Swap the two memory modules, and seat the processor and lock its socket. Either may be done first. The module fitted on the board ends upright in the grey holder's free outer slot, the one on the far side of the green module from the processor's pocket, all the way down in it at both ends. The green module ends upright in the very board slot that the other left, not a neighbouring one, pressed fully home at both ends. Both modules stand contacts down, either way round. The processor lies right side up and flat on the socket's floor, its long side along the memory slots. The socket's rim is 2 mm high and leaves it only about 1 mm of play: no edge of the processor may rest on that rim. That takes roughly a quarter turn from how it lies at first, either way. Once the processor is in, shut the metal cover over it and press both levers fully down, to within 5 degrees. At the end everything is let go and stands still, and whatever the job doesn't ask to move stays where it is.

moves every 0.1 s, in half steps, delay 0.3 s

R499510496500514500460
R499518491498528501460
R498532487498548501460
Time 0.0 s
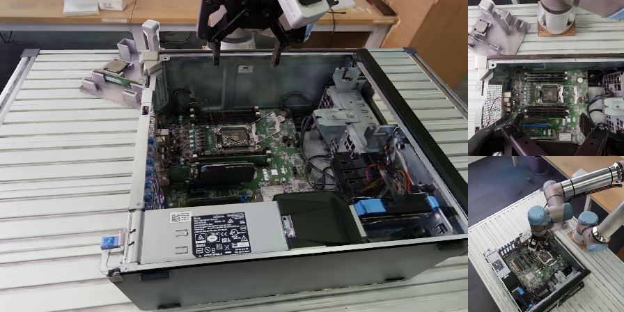C551 R514571350496600508600503509088

R499540484496556501460
R496546481496564501460
R498546479496564501464
R496544481498566501474
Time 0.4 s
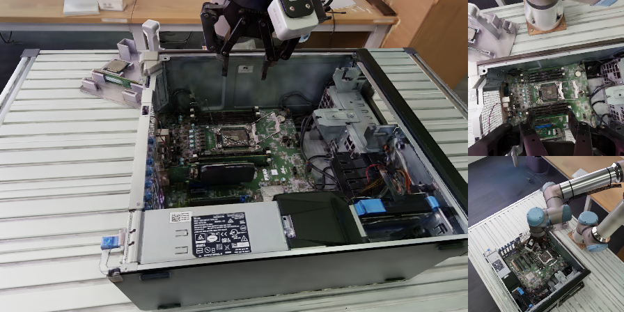C551 R514574348497600507599503490052

R499544481498566501489
R496544481497566502500
R498546479496566501500
R496546481496564501500
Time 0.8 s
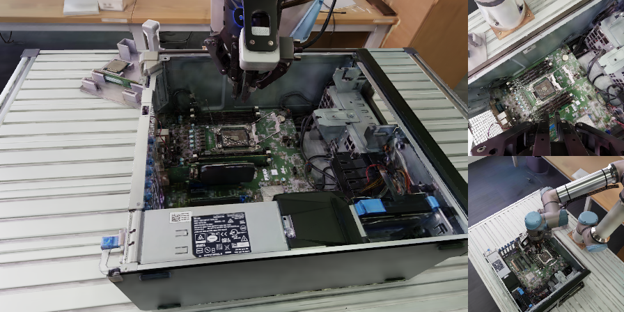C551 R514583344499600506584503446011

R498546482496564501500
R498544482497564502500
R499544481497566502500
R498538482498558501500
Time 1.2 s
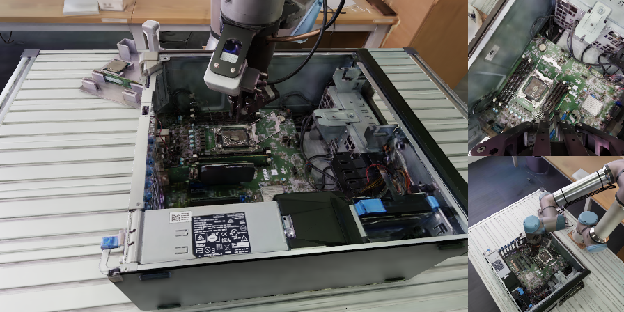C551 R513592341500600503556502417011

R500534486497548499500
R498524489497534499500
R500518493498526501500
R498510497500512500500
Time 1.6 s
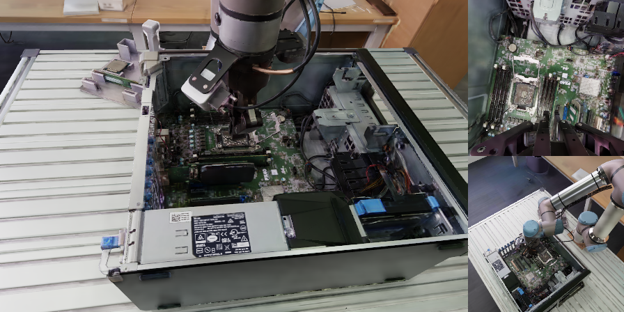C551 R513598338500600501525501403011

R500506500
hold
hold
hold
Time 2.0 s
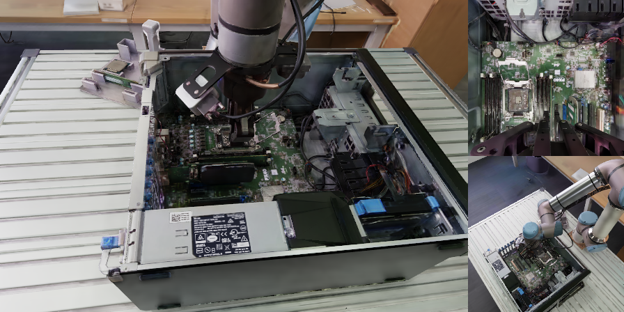C551 R513601337500600500511500401011

R502520499
R501540497
R502552499500498500500
R500546500
R500538500
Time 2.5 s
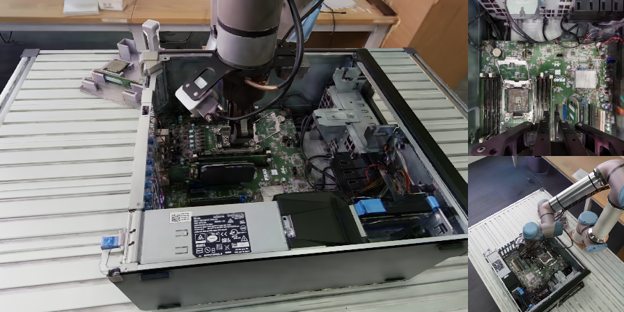C551 R513604336500600500511500401011

R500532500
R500520500
R500508500
hold
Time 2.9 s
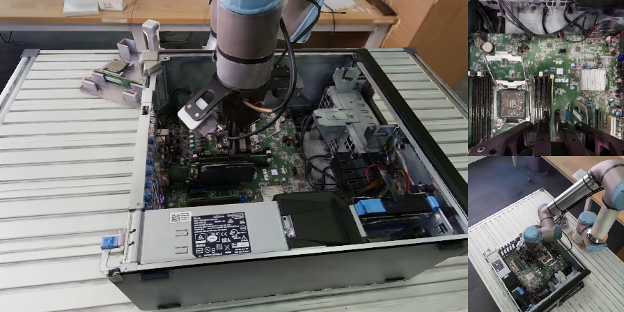C551 R513611336500600500512500401011

hold
R500500500500500500490
R500500500500500500490
R500500500500500500490
hold
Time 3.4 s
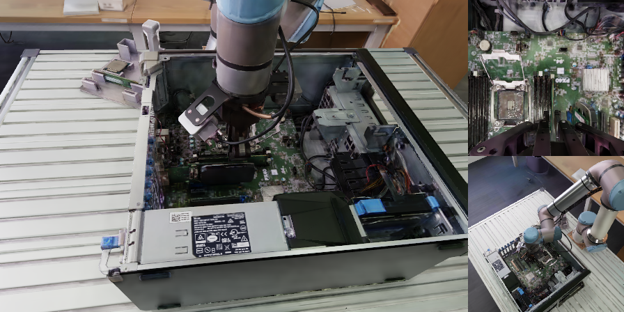C551 R513612336500600500512500401011

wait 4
R500490500
R500480500
R500470500
R500466500
R500440500
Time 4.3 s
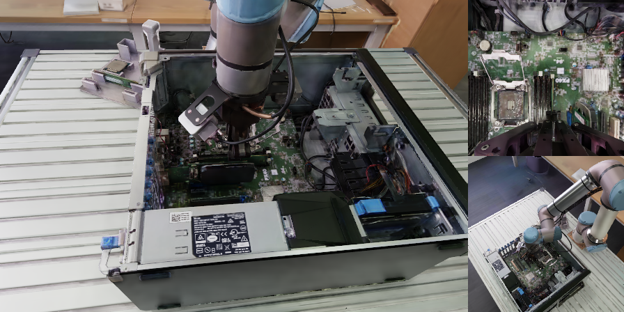C551 R513611336500600500512500401002

R499416498
R499396498
R499396498
R500434500
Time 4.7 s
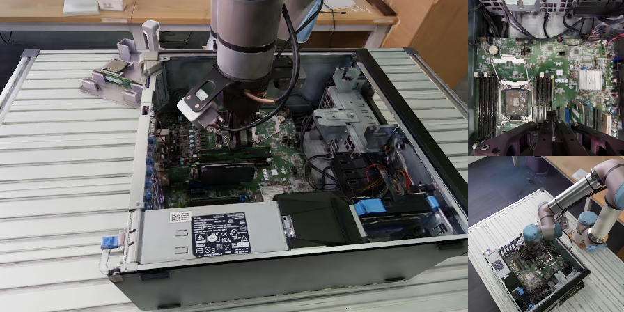C551 R513602337500600500512500401002

R501470497
hold
hold
R500468500
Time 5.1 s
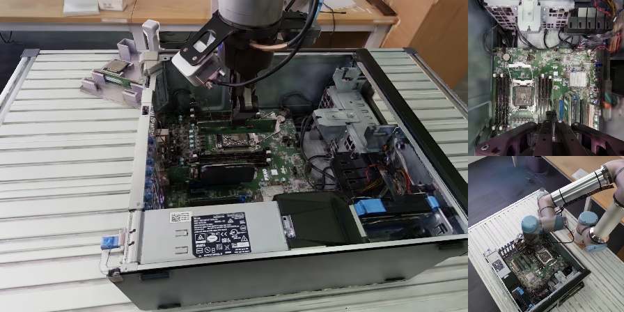C551 R513589337500600500512500401002

R500438500
R485398510
R471382522
R435406550500508500498
R409444569500518500498
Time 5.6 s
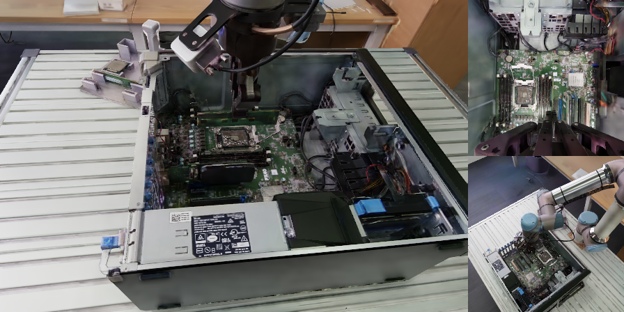C551 R513580337500600500512500401002

R387482587500524500498
R387492587500524500498
R387500589500522500498
R387500589500520500498
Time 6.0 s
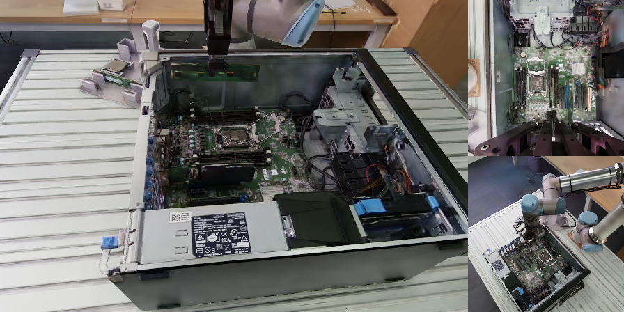C551 R498567348500600500503500400002

R387500589500520500498
R387500589500520500498
R387502589500522500498
R387500589500520500498
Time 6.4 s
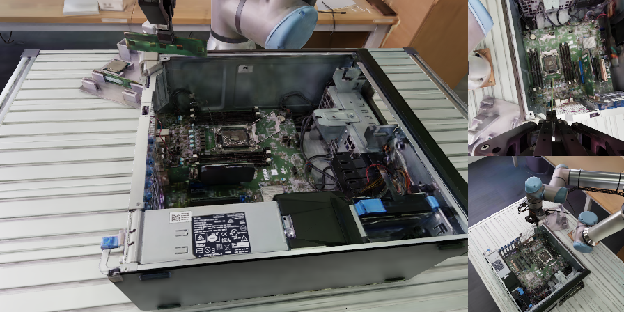C551 R480567362500600500491500400002

R388510588500526500498
R388518588500532500498
R402554576501524502498
R416584565500510500498
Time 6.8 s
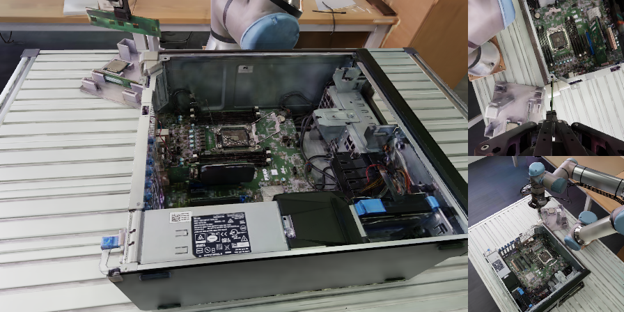C551 R456567380500600500476500403002

R448620540
R468632524
R493626507
R498610504
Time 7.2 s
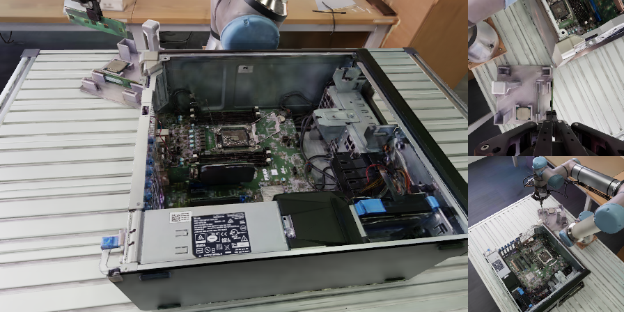C551 R442577391500600500466500406002

R501580502
R500560500
R500526500
R500512500
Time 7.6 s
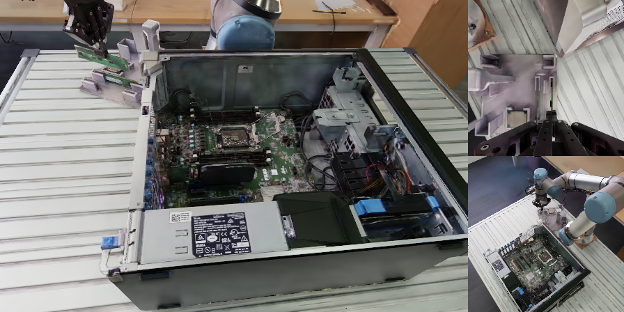C551 R439599393500600500466500406002

hold
hold
R499516496
R497534492501498502498
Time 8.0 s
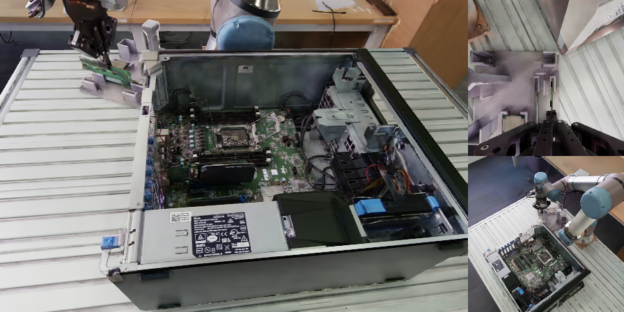C551 R439604393500600500466500406002

R498540494
R499534498
R501524502
R501524502
R500528500
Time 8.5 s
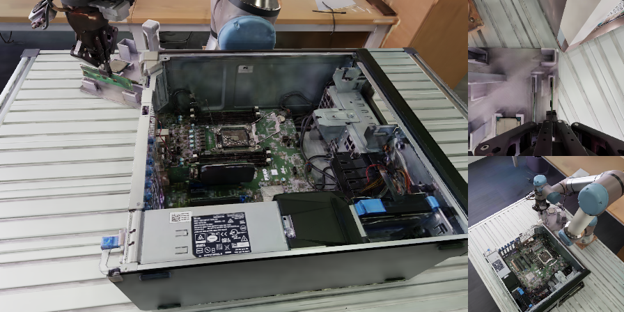C551 R439609392500600500467500406002

R500534500
R502528499
R503520501
R500508500
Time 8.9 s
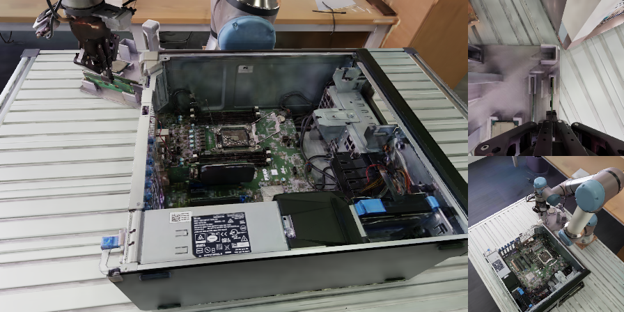C551 R439614392499600500467500406002

R501504502
hold
hold
R502500499499498498514
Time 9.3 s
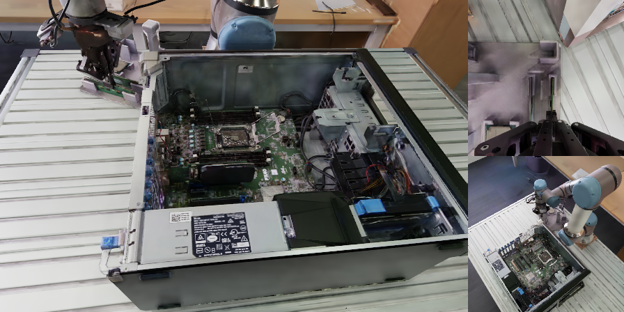C551 R439617392499600500467500406002

R502500499499498498510
R501480502500500500510
R499456503
R505456525
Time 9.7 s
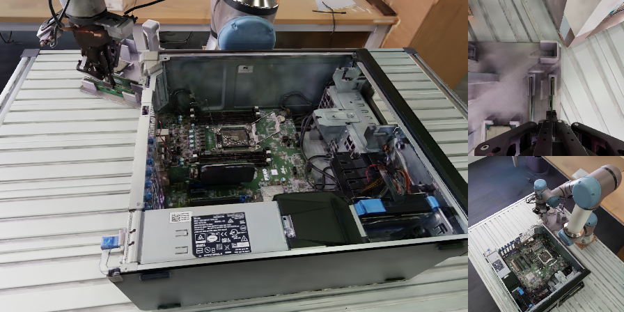C551 R439617392500600500467500405008

R513474544
R514494549
R512496535
R507500517
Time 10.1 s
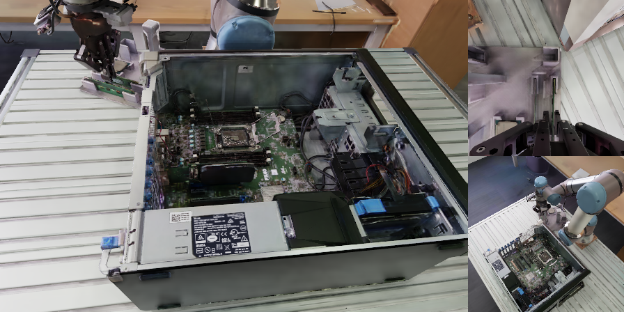C551 R440612395500600500467500406012

R503500508
hold
hold
hold
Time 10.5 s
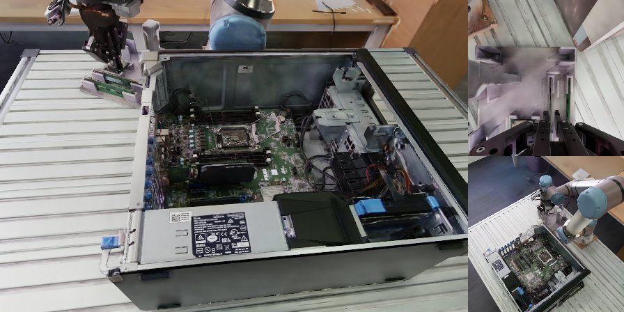C551 R442611400500600500467500406012

hold
R500514500500498500500
R500528500
R502536499
R500532500
R500518500
R500508500
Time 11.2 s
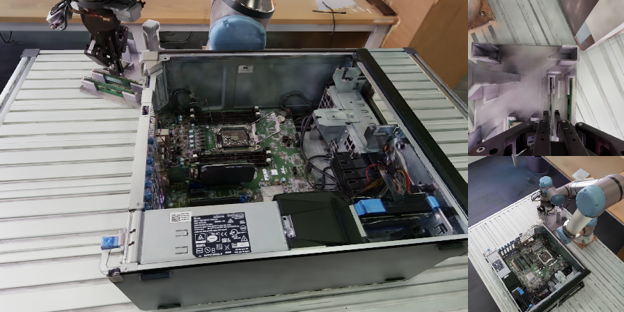C551 R442615400499600500468500405012

hold
hold
R500500500499500498488
R502500499499500498488
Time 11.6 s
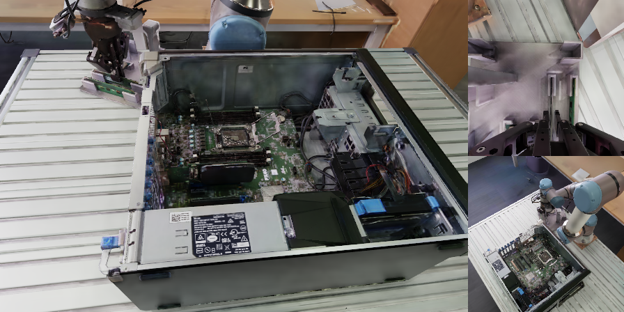C551 R442617400500600500468500405012

R500500500500500500489
hold
hold
hold
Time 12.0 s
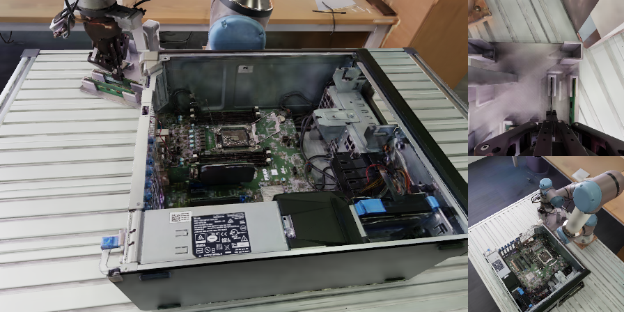C551 R442617400500600500468500405002

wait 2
R502478499
R502456499
R497426499
R497414499
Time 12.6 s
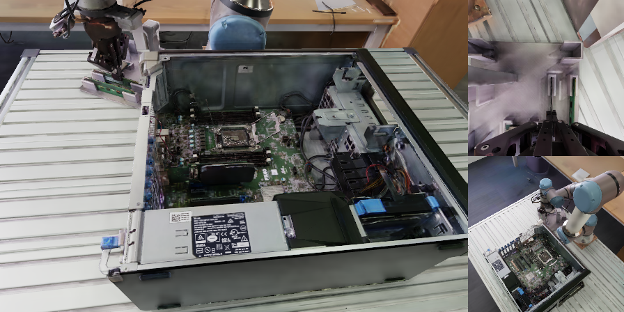C551 R442617400500600500468500405002

R497394499
R498386501
R498422501
R498466501
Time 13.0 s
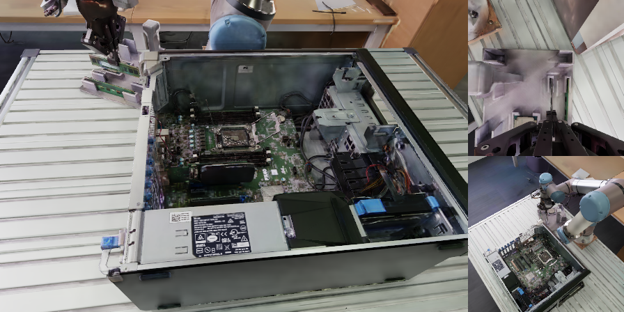C551 R442602400500600500468500405002

hold
hold
hold
R500466500
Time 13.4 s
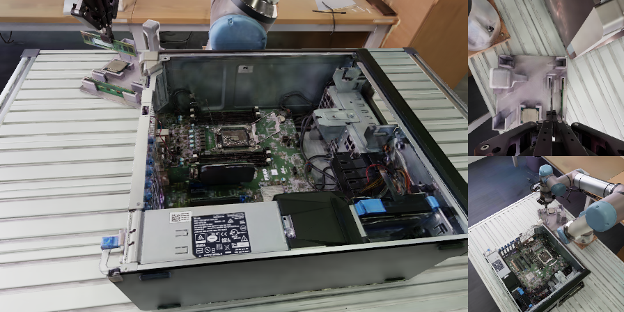C551 R442592400500600500468500405002

R500432500
R514388485
R531374471
R566392441500492500498
R590426419500482500498
R609468401499476498498
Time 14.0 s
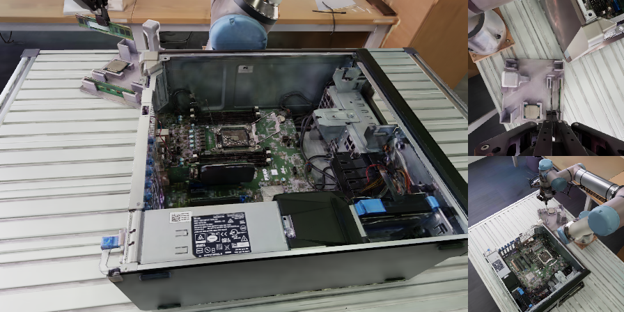C551 R444576398500600500468500405002

R613484399500476500498
R615498399500478500498
R617500398500478500498
R614500398499480498498
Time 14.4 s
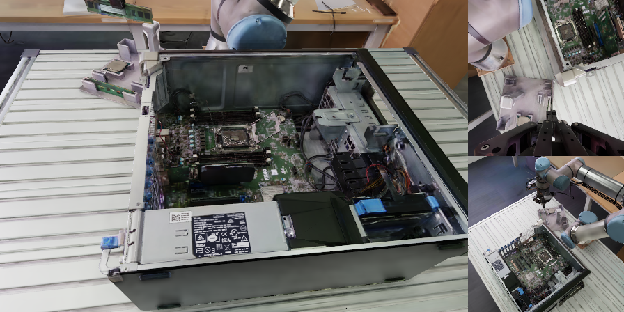C551 R461567382500600500480500402002

R615500395499480498498
R616500397500480500498
R614500398500480500498
R614502398500476500498
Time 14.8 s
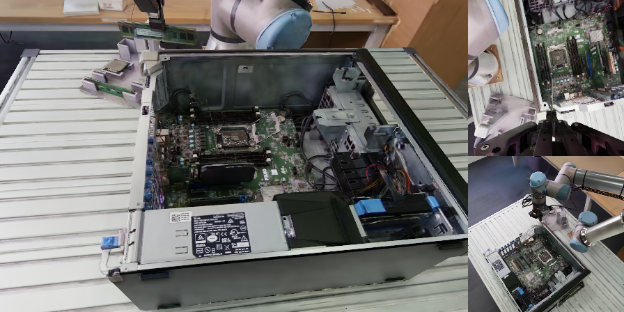C551 R483567364501600500493500400002

R614504398500474500498
R597548415500480500498
R576588431500490500498
R540632466
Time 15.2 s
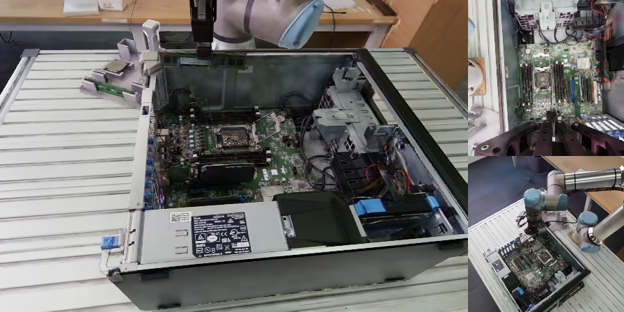C551 R504567345501600500508500400002

R519644485
R501638502
R501624502
R501590502
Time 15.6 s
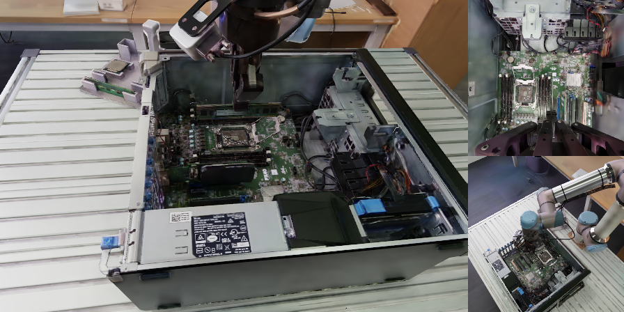C551 R513587336500600500513500401002

R501566502
R500530500
R501514502
hold
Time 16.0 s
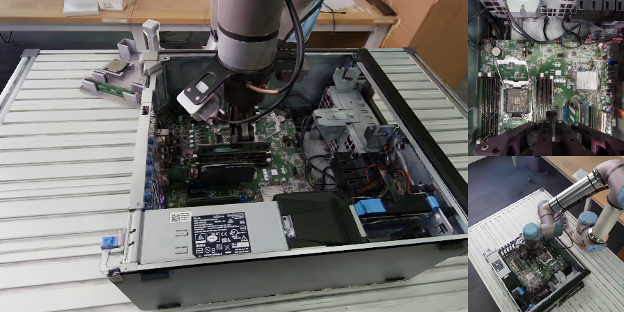C551 R513604336500600500513500401002

hold
R501508502
R501514502502502499498
R500518500
R500514500
R500512500
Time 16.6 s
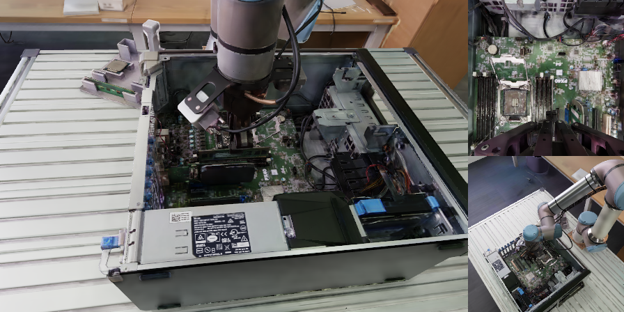C551 R513607337501600500512500401002

R500512500
R500510500
R500508500
R501508502
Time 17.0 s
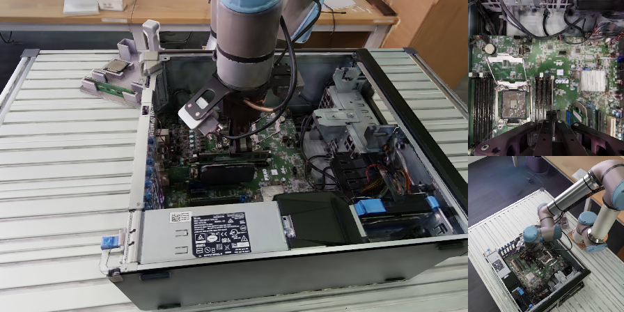C551 R513610336501600500512500401002

R501508502
R501508502
R500508500
R501508502
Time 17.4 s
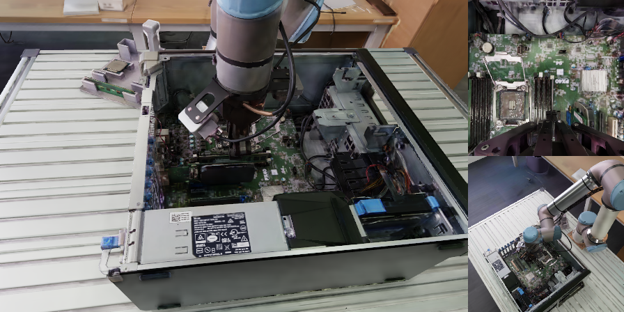C551 R513611336501600500512500401002

R501506502
hold
hold
hold
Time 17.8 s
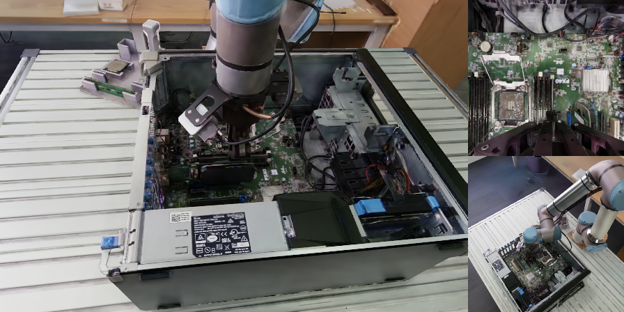C551 R513612336501600500512500401002

hold
R501502502
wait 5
R501502502
R501504502
hold
hold
hold
hold
R501502502500500500514
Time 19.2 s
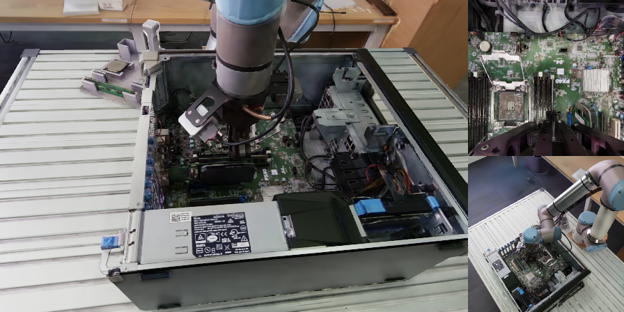C551 R513613336501600500512500401002

R501502502500500500505
R501484502500500500505
R500464500500500500493
R499444498
R499438498
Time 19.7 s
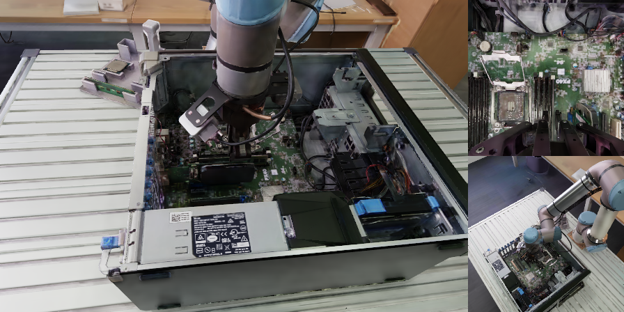C551 R513613337501600501512501401007

R499456498
R501478497
hold
hold
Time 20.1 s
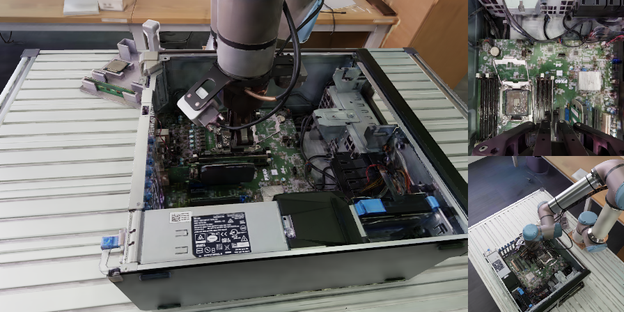C551 R513603337501600501512500401007

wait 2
R500468500500500500540
R500436500500500500540
R499390498498500501540
R499368498498500501534
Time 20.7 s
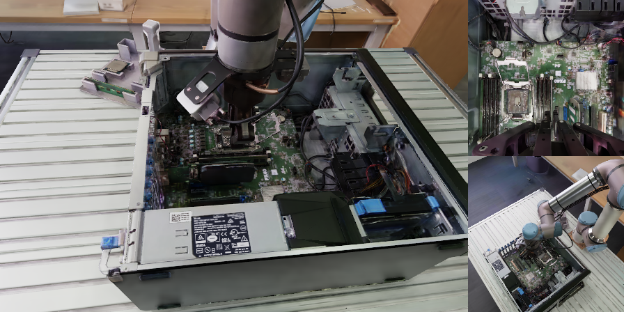C551 R513602337501600501512501401007

R486356512498500501522
R475362527500498500510
R457406544500516500500
R452446550500534500500
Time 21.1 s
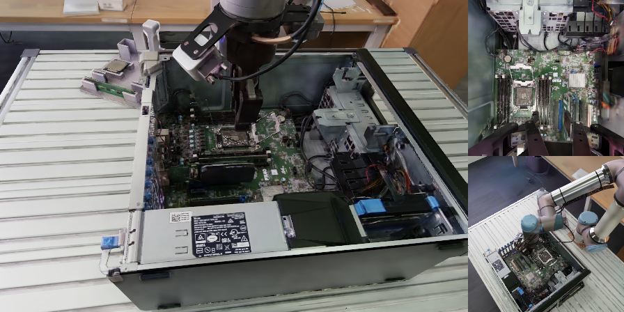C551 R513583337501600500512500401049

R441484562498558501500
R435492568500564500500
R423500582500570500500
R414500590500568500500
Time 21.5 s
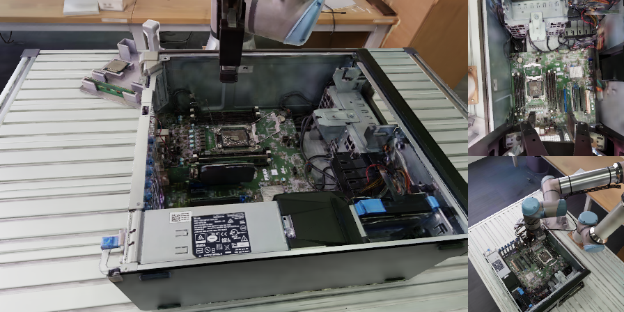C551 R506567344501600500499500400054

R410500595501568502500
R410500595500568500500
R410502595500568500500
R410502595500568500500
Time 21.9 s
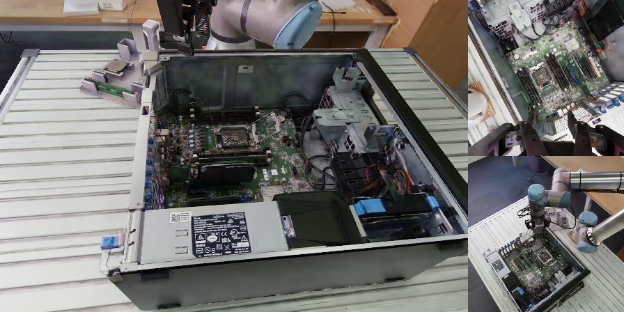C551 R492567359500600500457500410054

R410500595500568500500
R410500595500568500500
R411500597500568500500
R412502594500568500500
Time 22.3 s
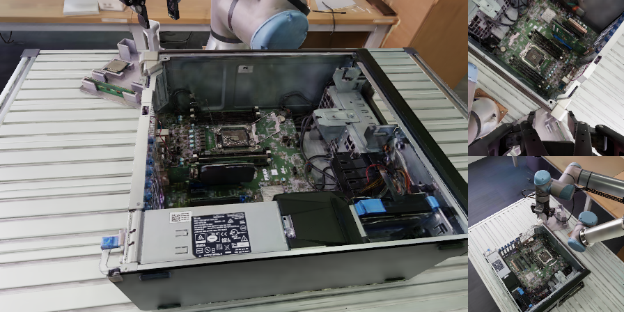C551 R475567376500600500423500436054

R417502591500568500500
R418502585500570500500
R434504569500568500500
R446506556500568500500
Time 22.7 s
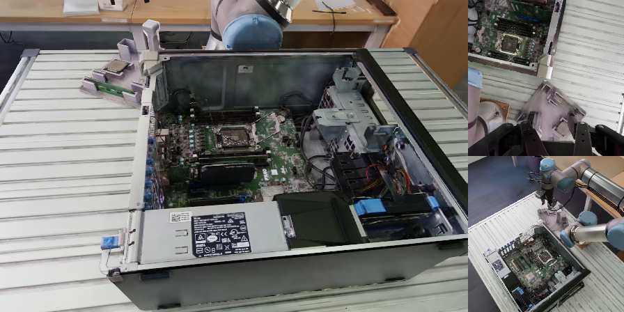C551 R457567395500600500402500479054

R451520553500558500500
R445534557500548500500
R443574558500526500500
R450604554500510500500
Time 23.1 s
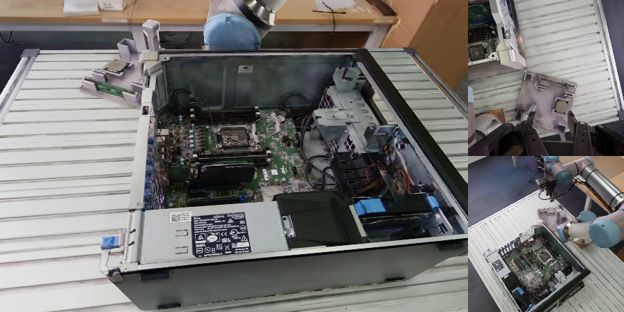C551 R447567405500600500401500516054

R470634535
R485640517
R499632503
R500616500
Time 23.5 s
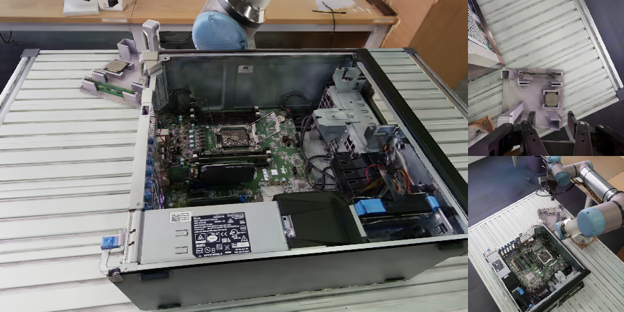C551 R438581415500600500405500532054

R500582500
R500560500
R501528502
R503514501
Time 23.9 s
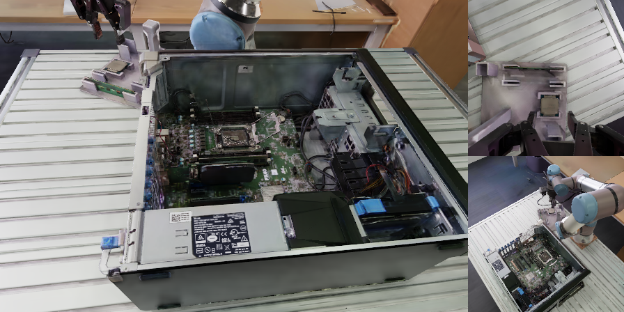C551 R436606417500600500405500532054

hold
hold
hold
hold
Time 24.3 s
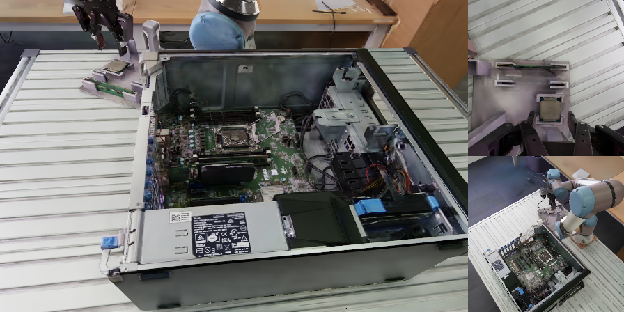C551 R436609417500600500405500532054

R500522500
R500544500
R502550499
R502538499
R500526500
R500524500
R500514500
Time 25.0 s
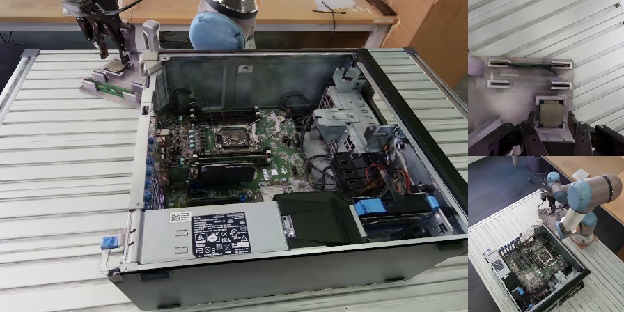C551 R436616417500600500405500532054

R502508499
hold
hold
R500500500500502500460
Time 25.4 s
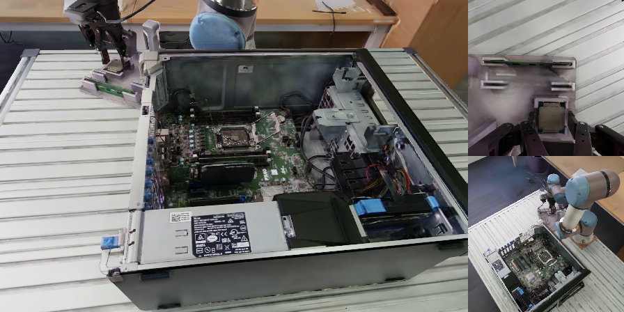C551 R436619417500600500405500532054

R500500500500502500460
R500500500500502500460
R500500500500500500460
R500500500500500500460
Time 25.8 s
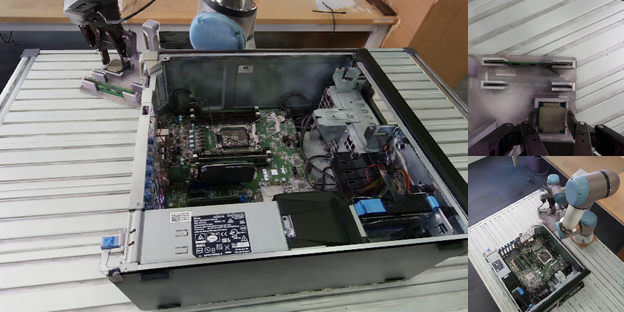C551 R436619417500600500405500532048

R500500500502500499460
hold
hold
hold
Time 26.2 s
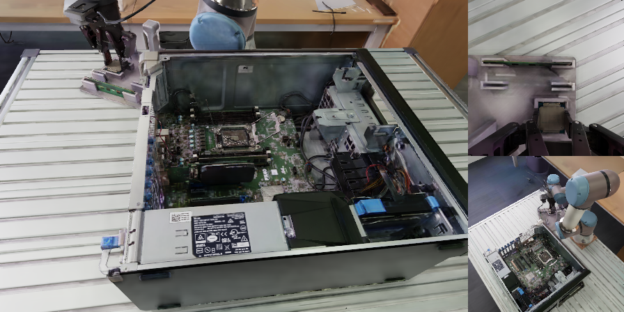C551 R436619417500600500405500533042

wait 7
R501482502
R501464502
R498422501
R497394499
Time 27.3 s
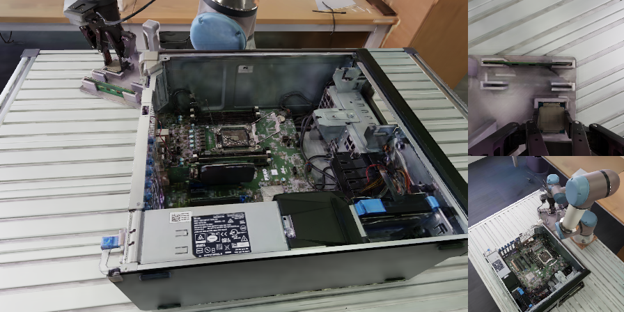C551 R437619416501600500405500533042

R497374499
R498376501
R498422501
R498466501
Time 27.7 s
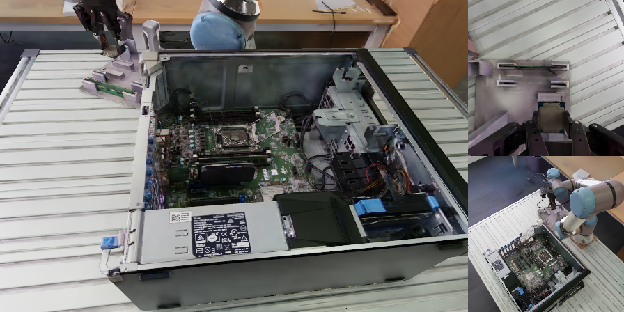C551 R437602416501600500405501533042

hold
hold
R500466500
R500432500
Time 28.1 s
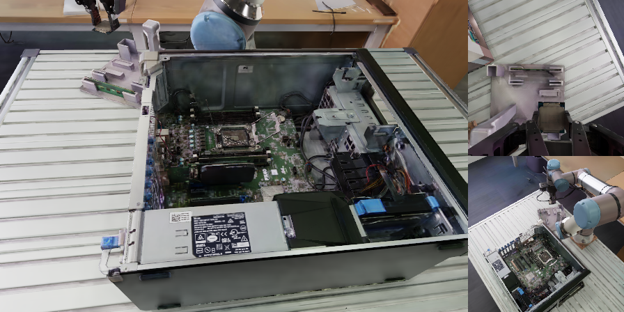C551 R437593417500600500405500533042

R515386487
R531372474
R554392456498490501490
R567428445498478501490
R563468450498456501490
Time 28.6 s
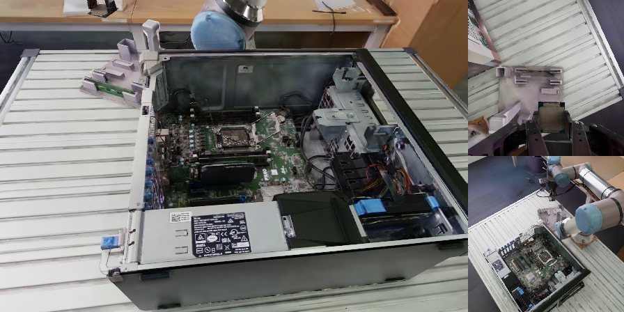C551 R439576415500600500405500533042

R546480461500440500490
R546494461500430500490
R562498448500428500490
R580498436498428501490
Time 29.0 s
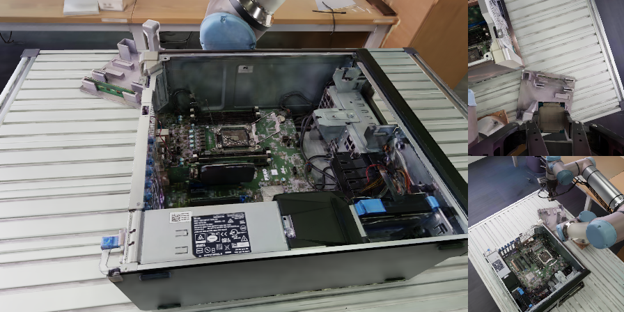C551 R449567407500600500401500515042

R590500429500428500490
R596500425500428500490
R598500424500430500490
R596500425500430500490
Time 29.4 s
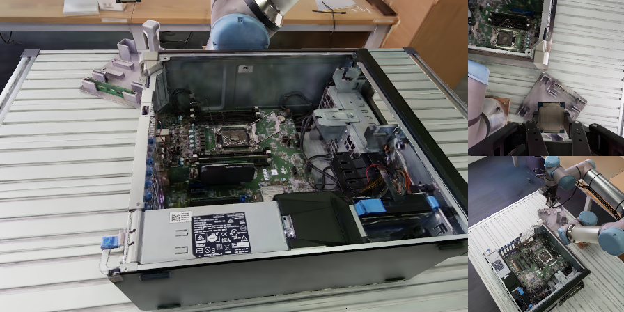C551 R462567396500600500406500465042

R596500425500430500490
R596500425500428500490
R594498424498428501490
R594498424498428501490
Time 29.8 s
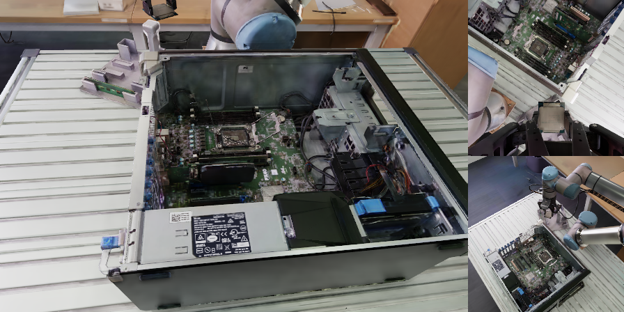C551 R478567384500600500427500432042

R594498424500430500490
R585500433500430500490
R572500442500430500490
R563518450500440500490
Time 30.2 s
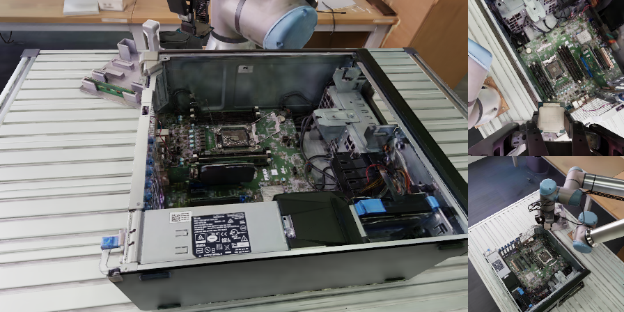C551 R495567370500600500464500407042

R564536449500452500490
R547586463500476500490
R531624479500490500490
R511642495
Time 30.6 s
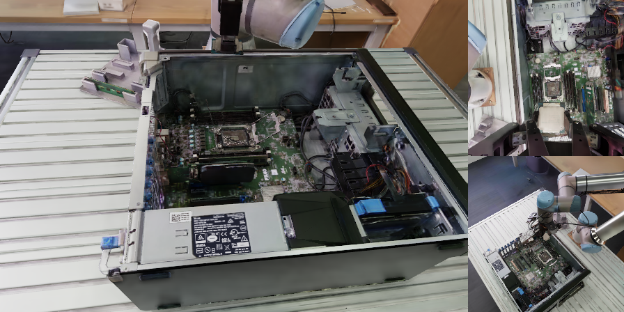C551 R510570358500600500507500400042

R504632499
R499608503
R499590503
R501576502
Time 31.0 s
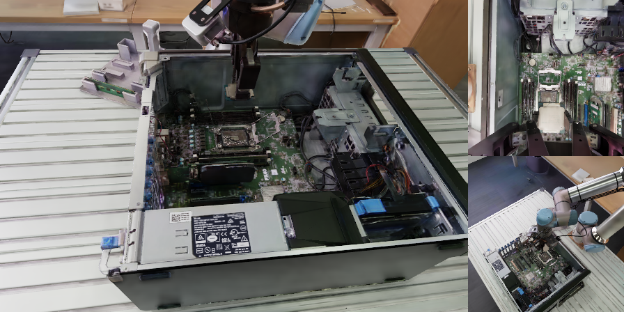C551 R514593356500600500512500401042

R500578500
R500564500
R500550500
R500526500
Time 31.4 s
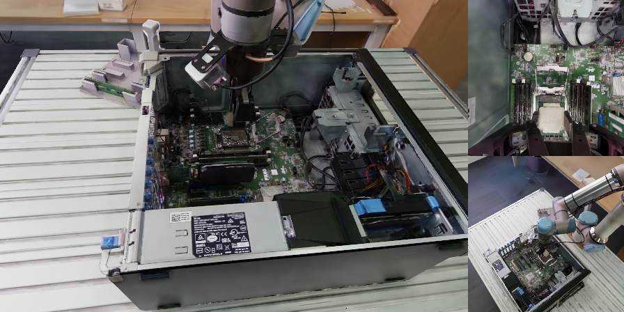C551 R514608356500600500512500401042

R500512500
hold
hold
R500506500
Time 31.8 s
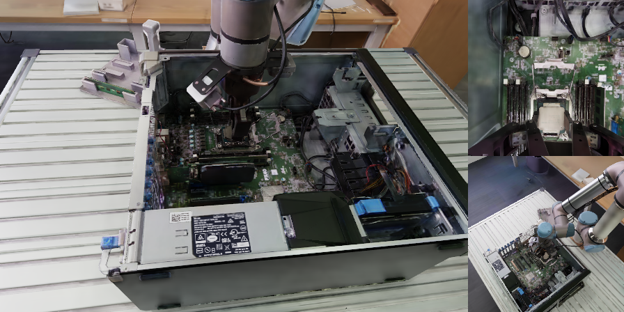C551 R514615356500600500512500401042

R500510500
R500512500
R500508500
R500506500
R500504500
R500504500
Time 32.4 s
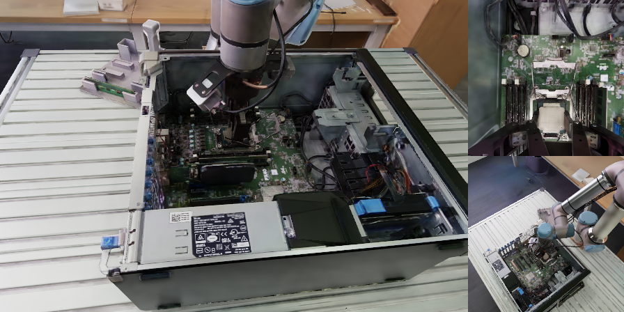C551 R514616356500600500512500401042

R500504500
hold
hold
hold
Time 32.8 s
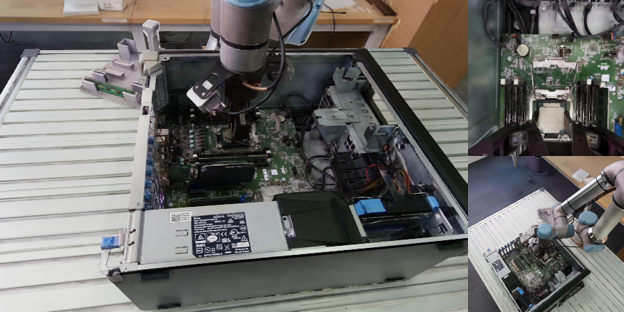C551 R514617356500600500512500401042

hold
R500500500499500498514
hold
R500490500
R500478500
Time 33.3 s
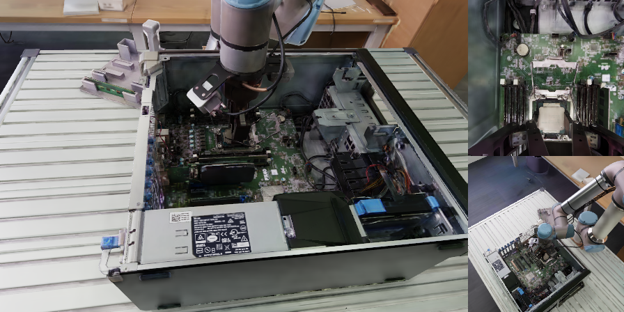C551 R514617356500600500512500401042

R500500500500500500500
R500500500
R501514504
hold
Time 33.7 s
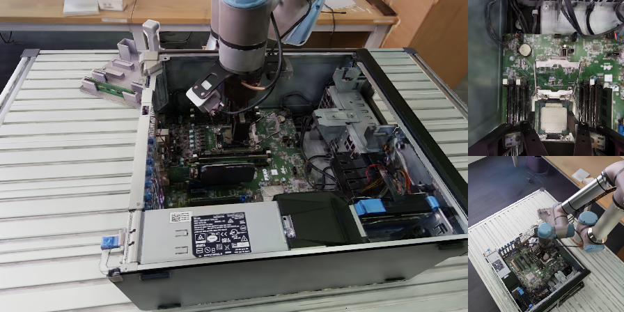C551 R514615356501600500512500401056

hold
hold
hold
R499490498
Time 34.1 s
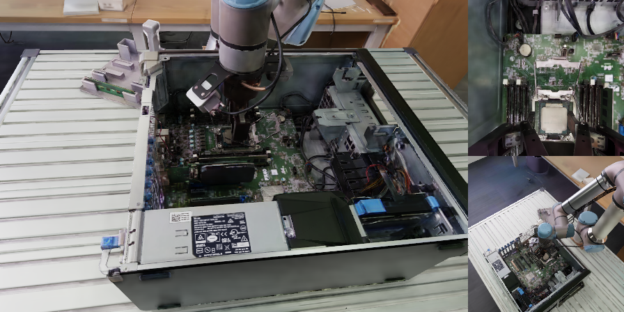C551 R514617357501600501512500401056

R499480498
R499458498
R500442500498498501500
R499434498
R500438500
R499462498
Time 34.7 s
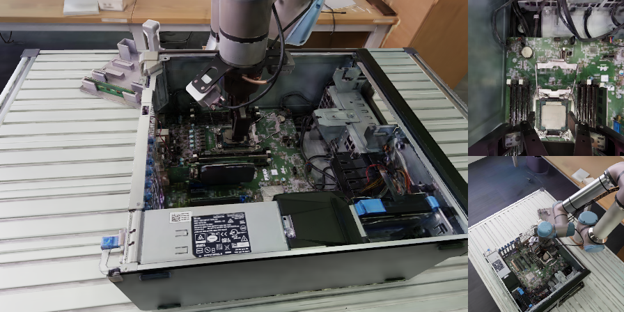C551 R514611357501600500512500401056

R502482499
hold
hold
hold
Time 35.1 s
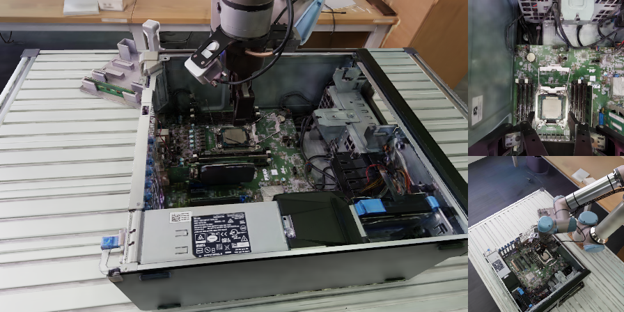C551 R514603357500600500512500401056

hold
R530496501500500500460
R560490503500500500460
R595486505500500500460
R607486507500500500461
R612504511500500500476
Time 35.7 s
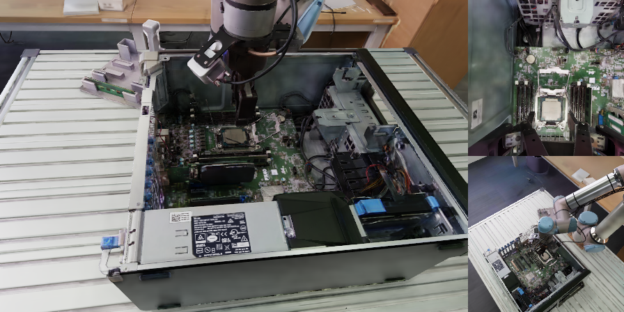C551 R518603357500600500513500401040

R606520513500500500485
R558536507500500500495
R514542503
R472518498
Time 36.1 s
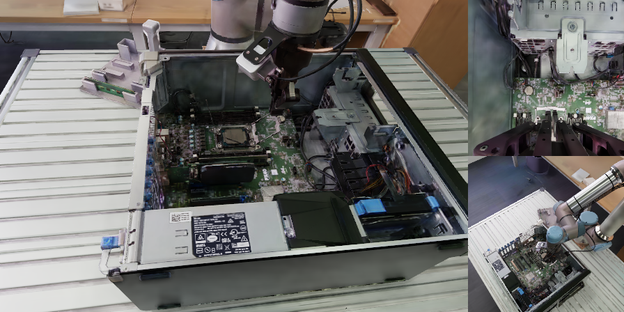C551 R538602359500600500513500401000

R462488497
R451468495
R449470493
R447480493
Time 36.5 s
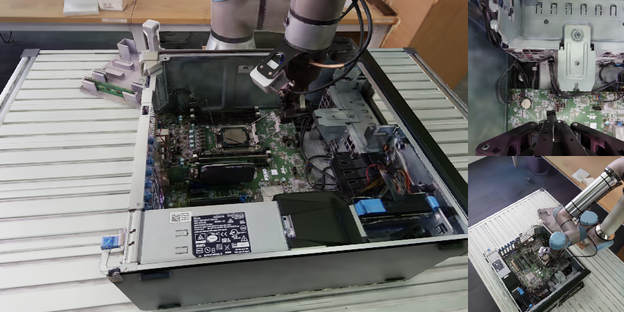C551 R537606359500600500513500401000

R444486492
R442496493
R444504492
R445516494
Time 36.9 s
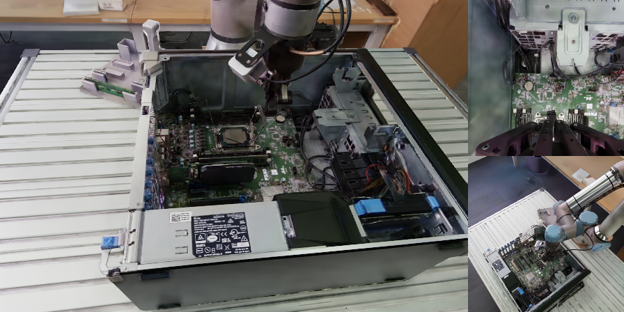C551 R529602358500600500513500401000

R447524493
R453534495
R461542495
R470546499
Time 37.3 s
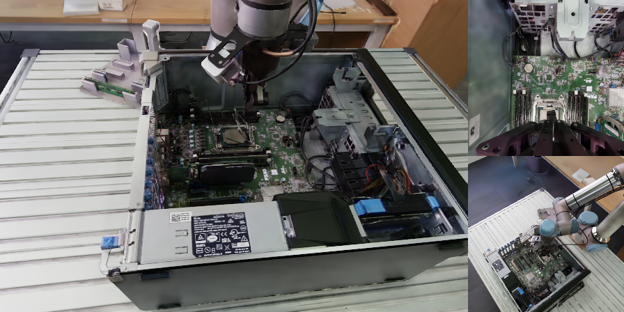C551 R517604356500600500513500401000

R476544497
R486538500
R490534500
R491496501
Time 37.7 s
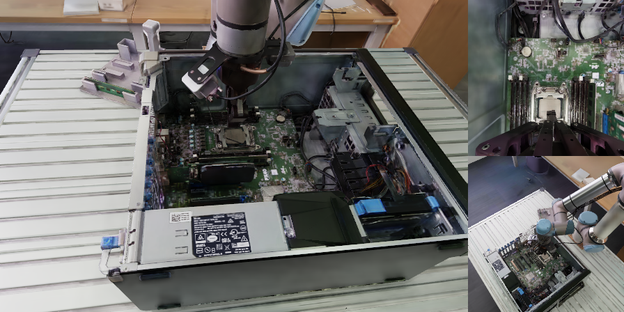C551 R511611355500600500513500401000

R490460500
R490432500
R492432498
R494458499
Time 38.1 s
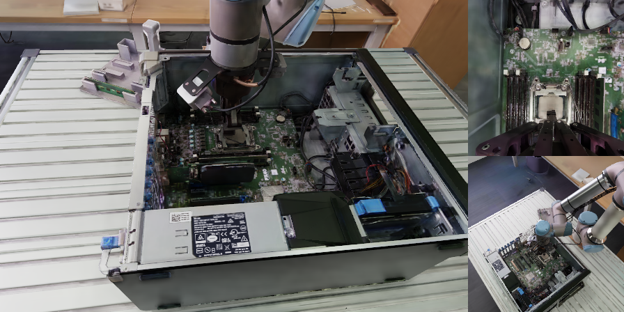C551 R510611355501600500513500401000

R496482498
hold
hold
hold
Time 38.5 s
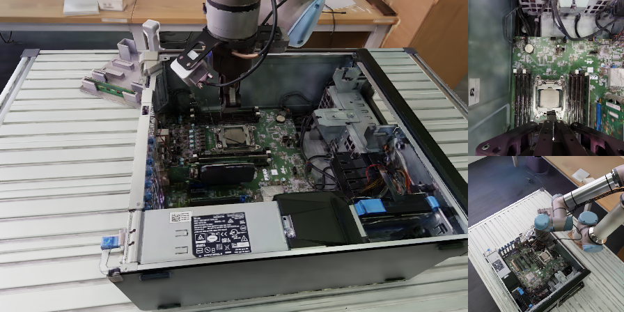C551 R508603355500600500513500401000

hold
R478478500500500500540
R457458498500500500540
R427466492498500501540
R416496490498500501540
R452524494500500500540
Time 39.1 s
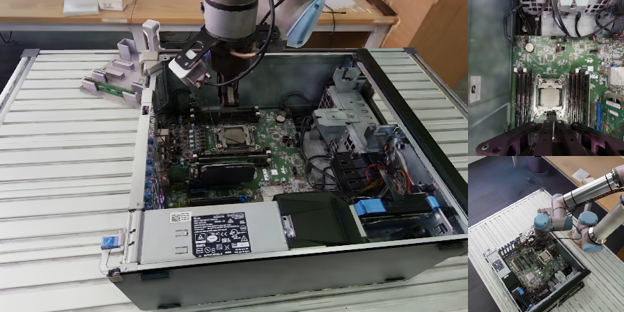C551 R505600355500600500513500401014

R500532500500500500527
R547524505500500500515
R558512507
R562508506
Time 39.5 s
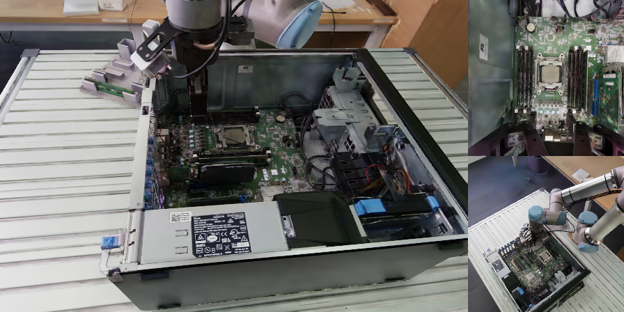C551 R496601354500600500513500401063

R561516507
R554528504
R549538505
R537546504
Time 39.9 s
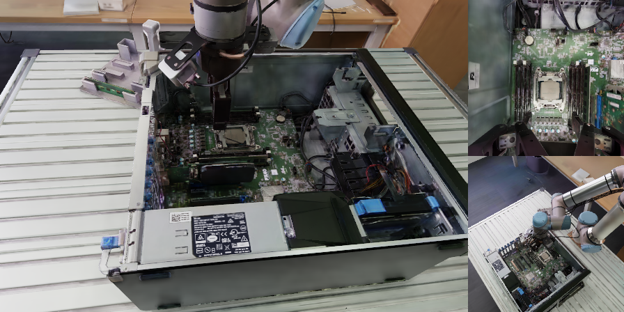C551 R507604355500600500512500401066

R528546505
R517542503
R514538503
R508528502
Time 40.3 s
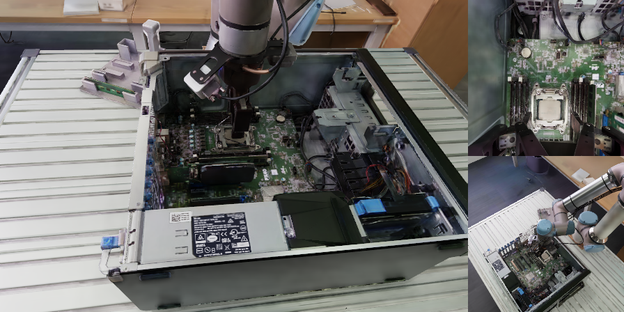C551 R514611355500600499512499401066

R507520503
R501512502
R501512502
R500508500
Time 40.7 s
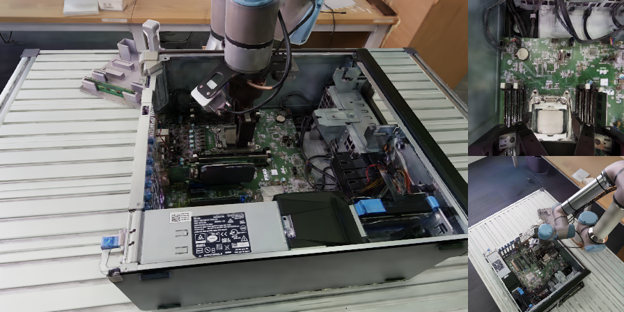C551 R516617356500600499512499401066

hold
hold
hold
R500470500
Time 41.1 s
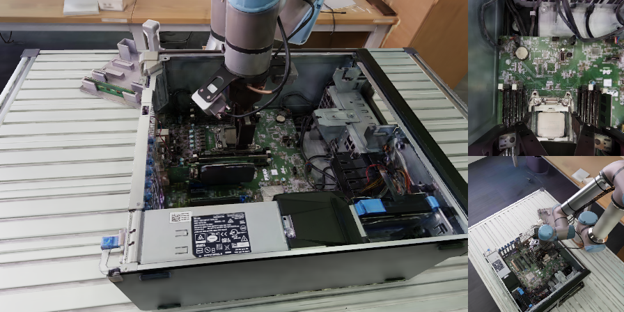C551 R516618356500600500512500401066

R500442500
R497398495
R496380491
R494368487
R492376488
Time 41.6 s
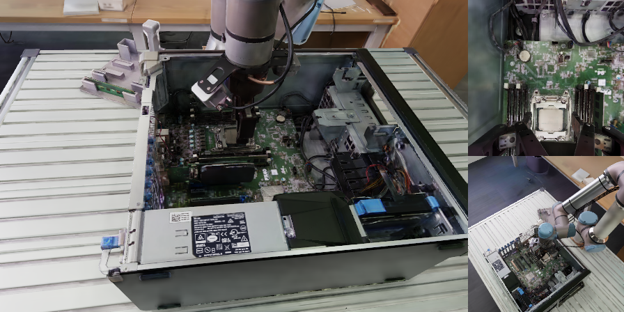C551 R516610356500600500512500401066

R494400492
R494420492
R498458497
R499480498
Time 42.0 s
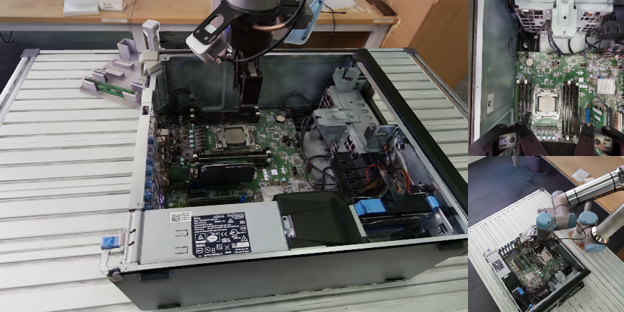C551 R514588354500600500512500401066

hold
hold
hold
hold
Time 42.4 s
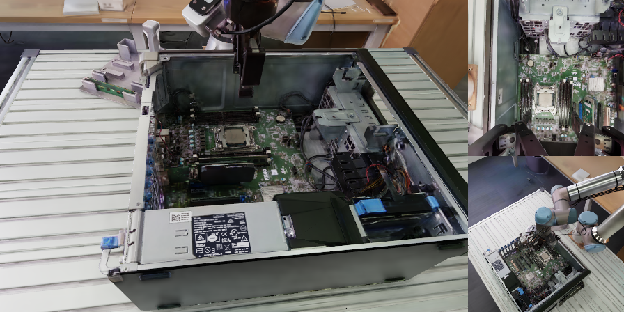C551 R514582353500600500512500401066

hold
hold
hold
hold
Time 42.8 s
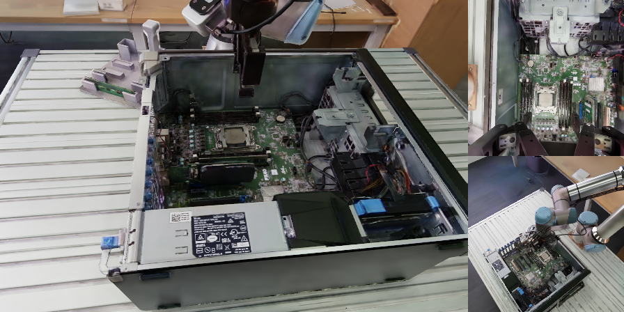C551 R514582354500600500512500401066

hold
hold
hold
hold
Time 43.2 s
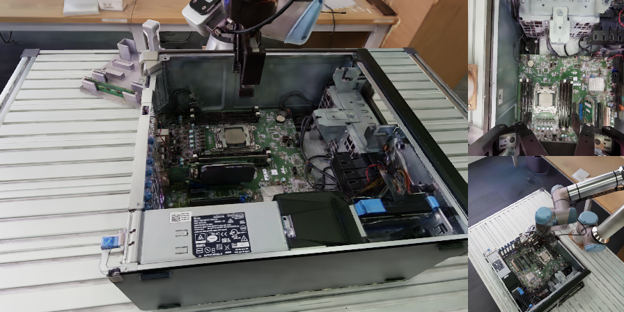C551 R514582354500600500512500401066

hold
hold
hold
hold
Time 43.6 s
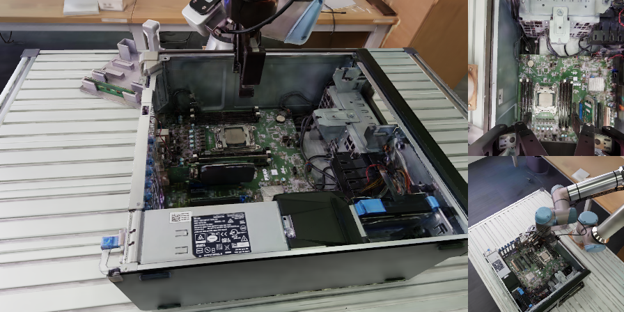C551 R514582354500600500512500401066

done
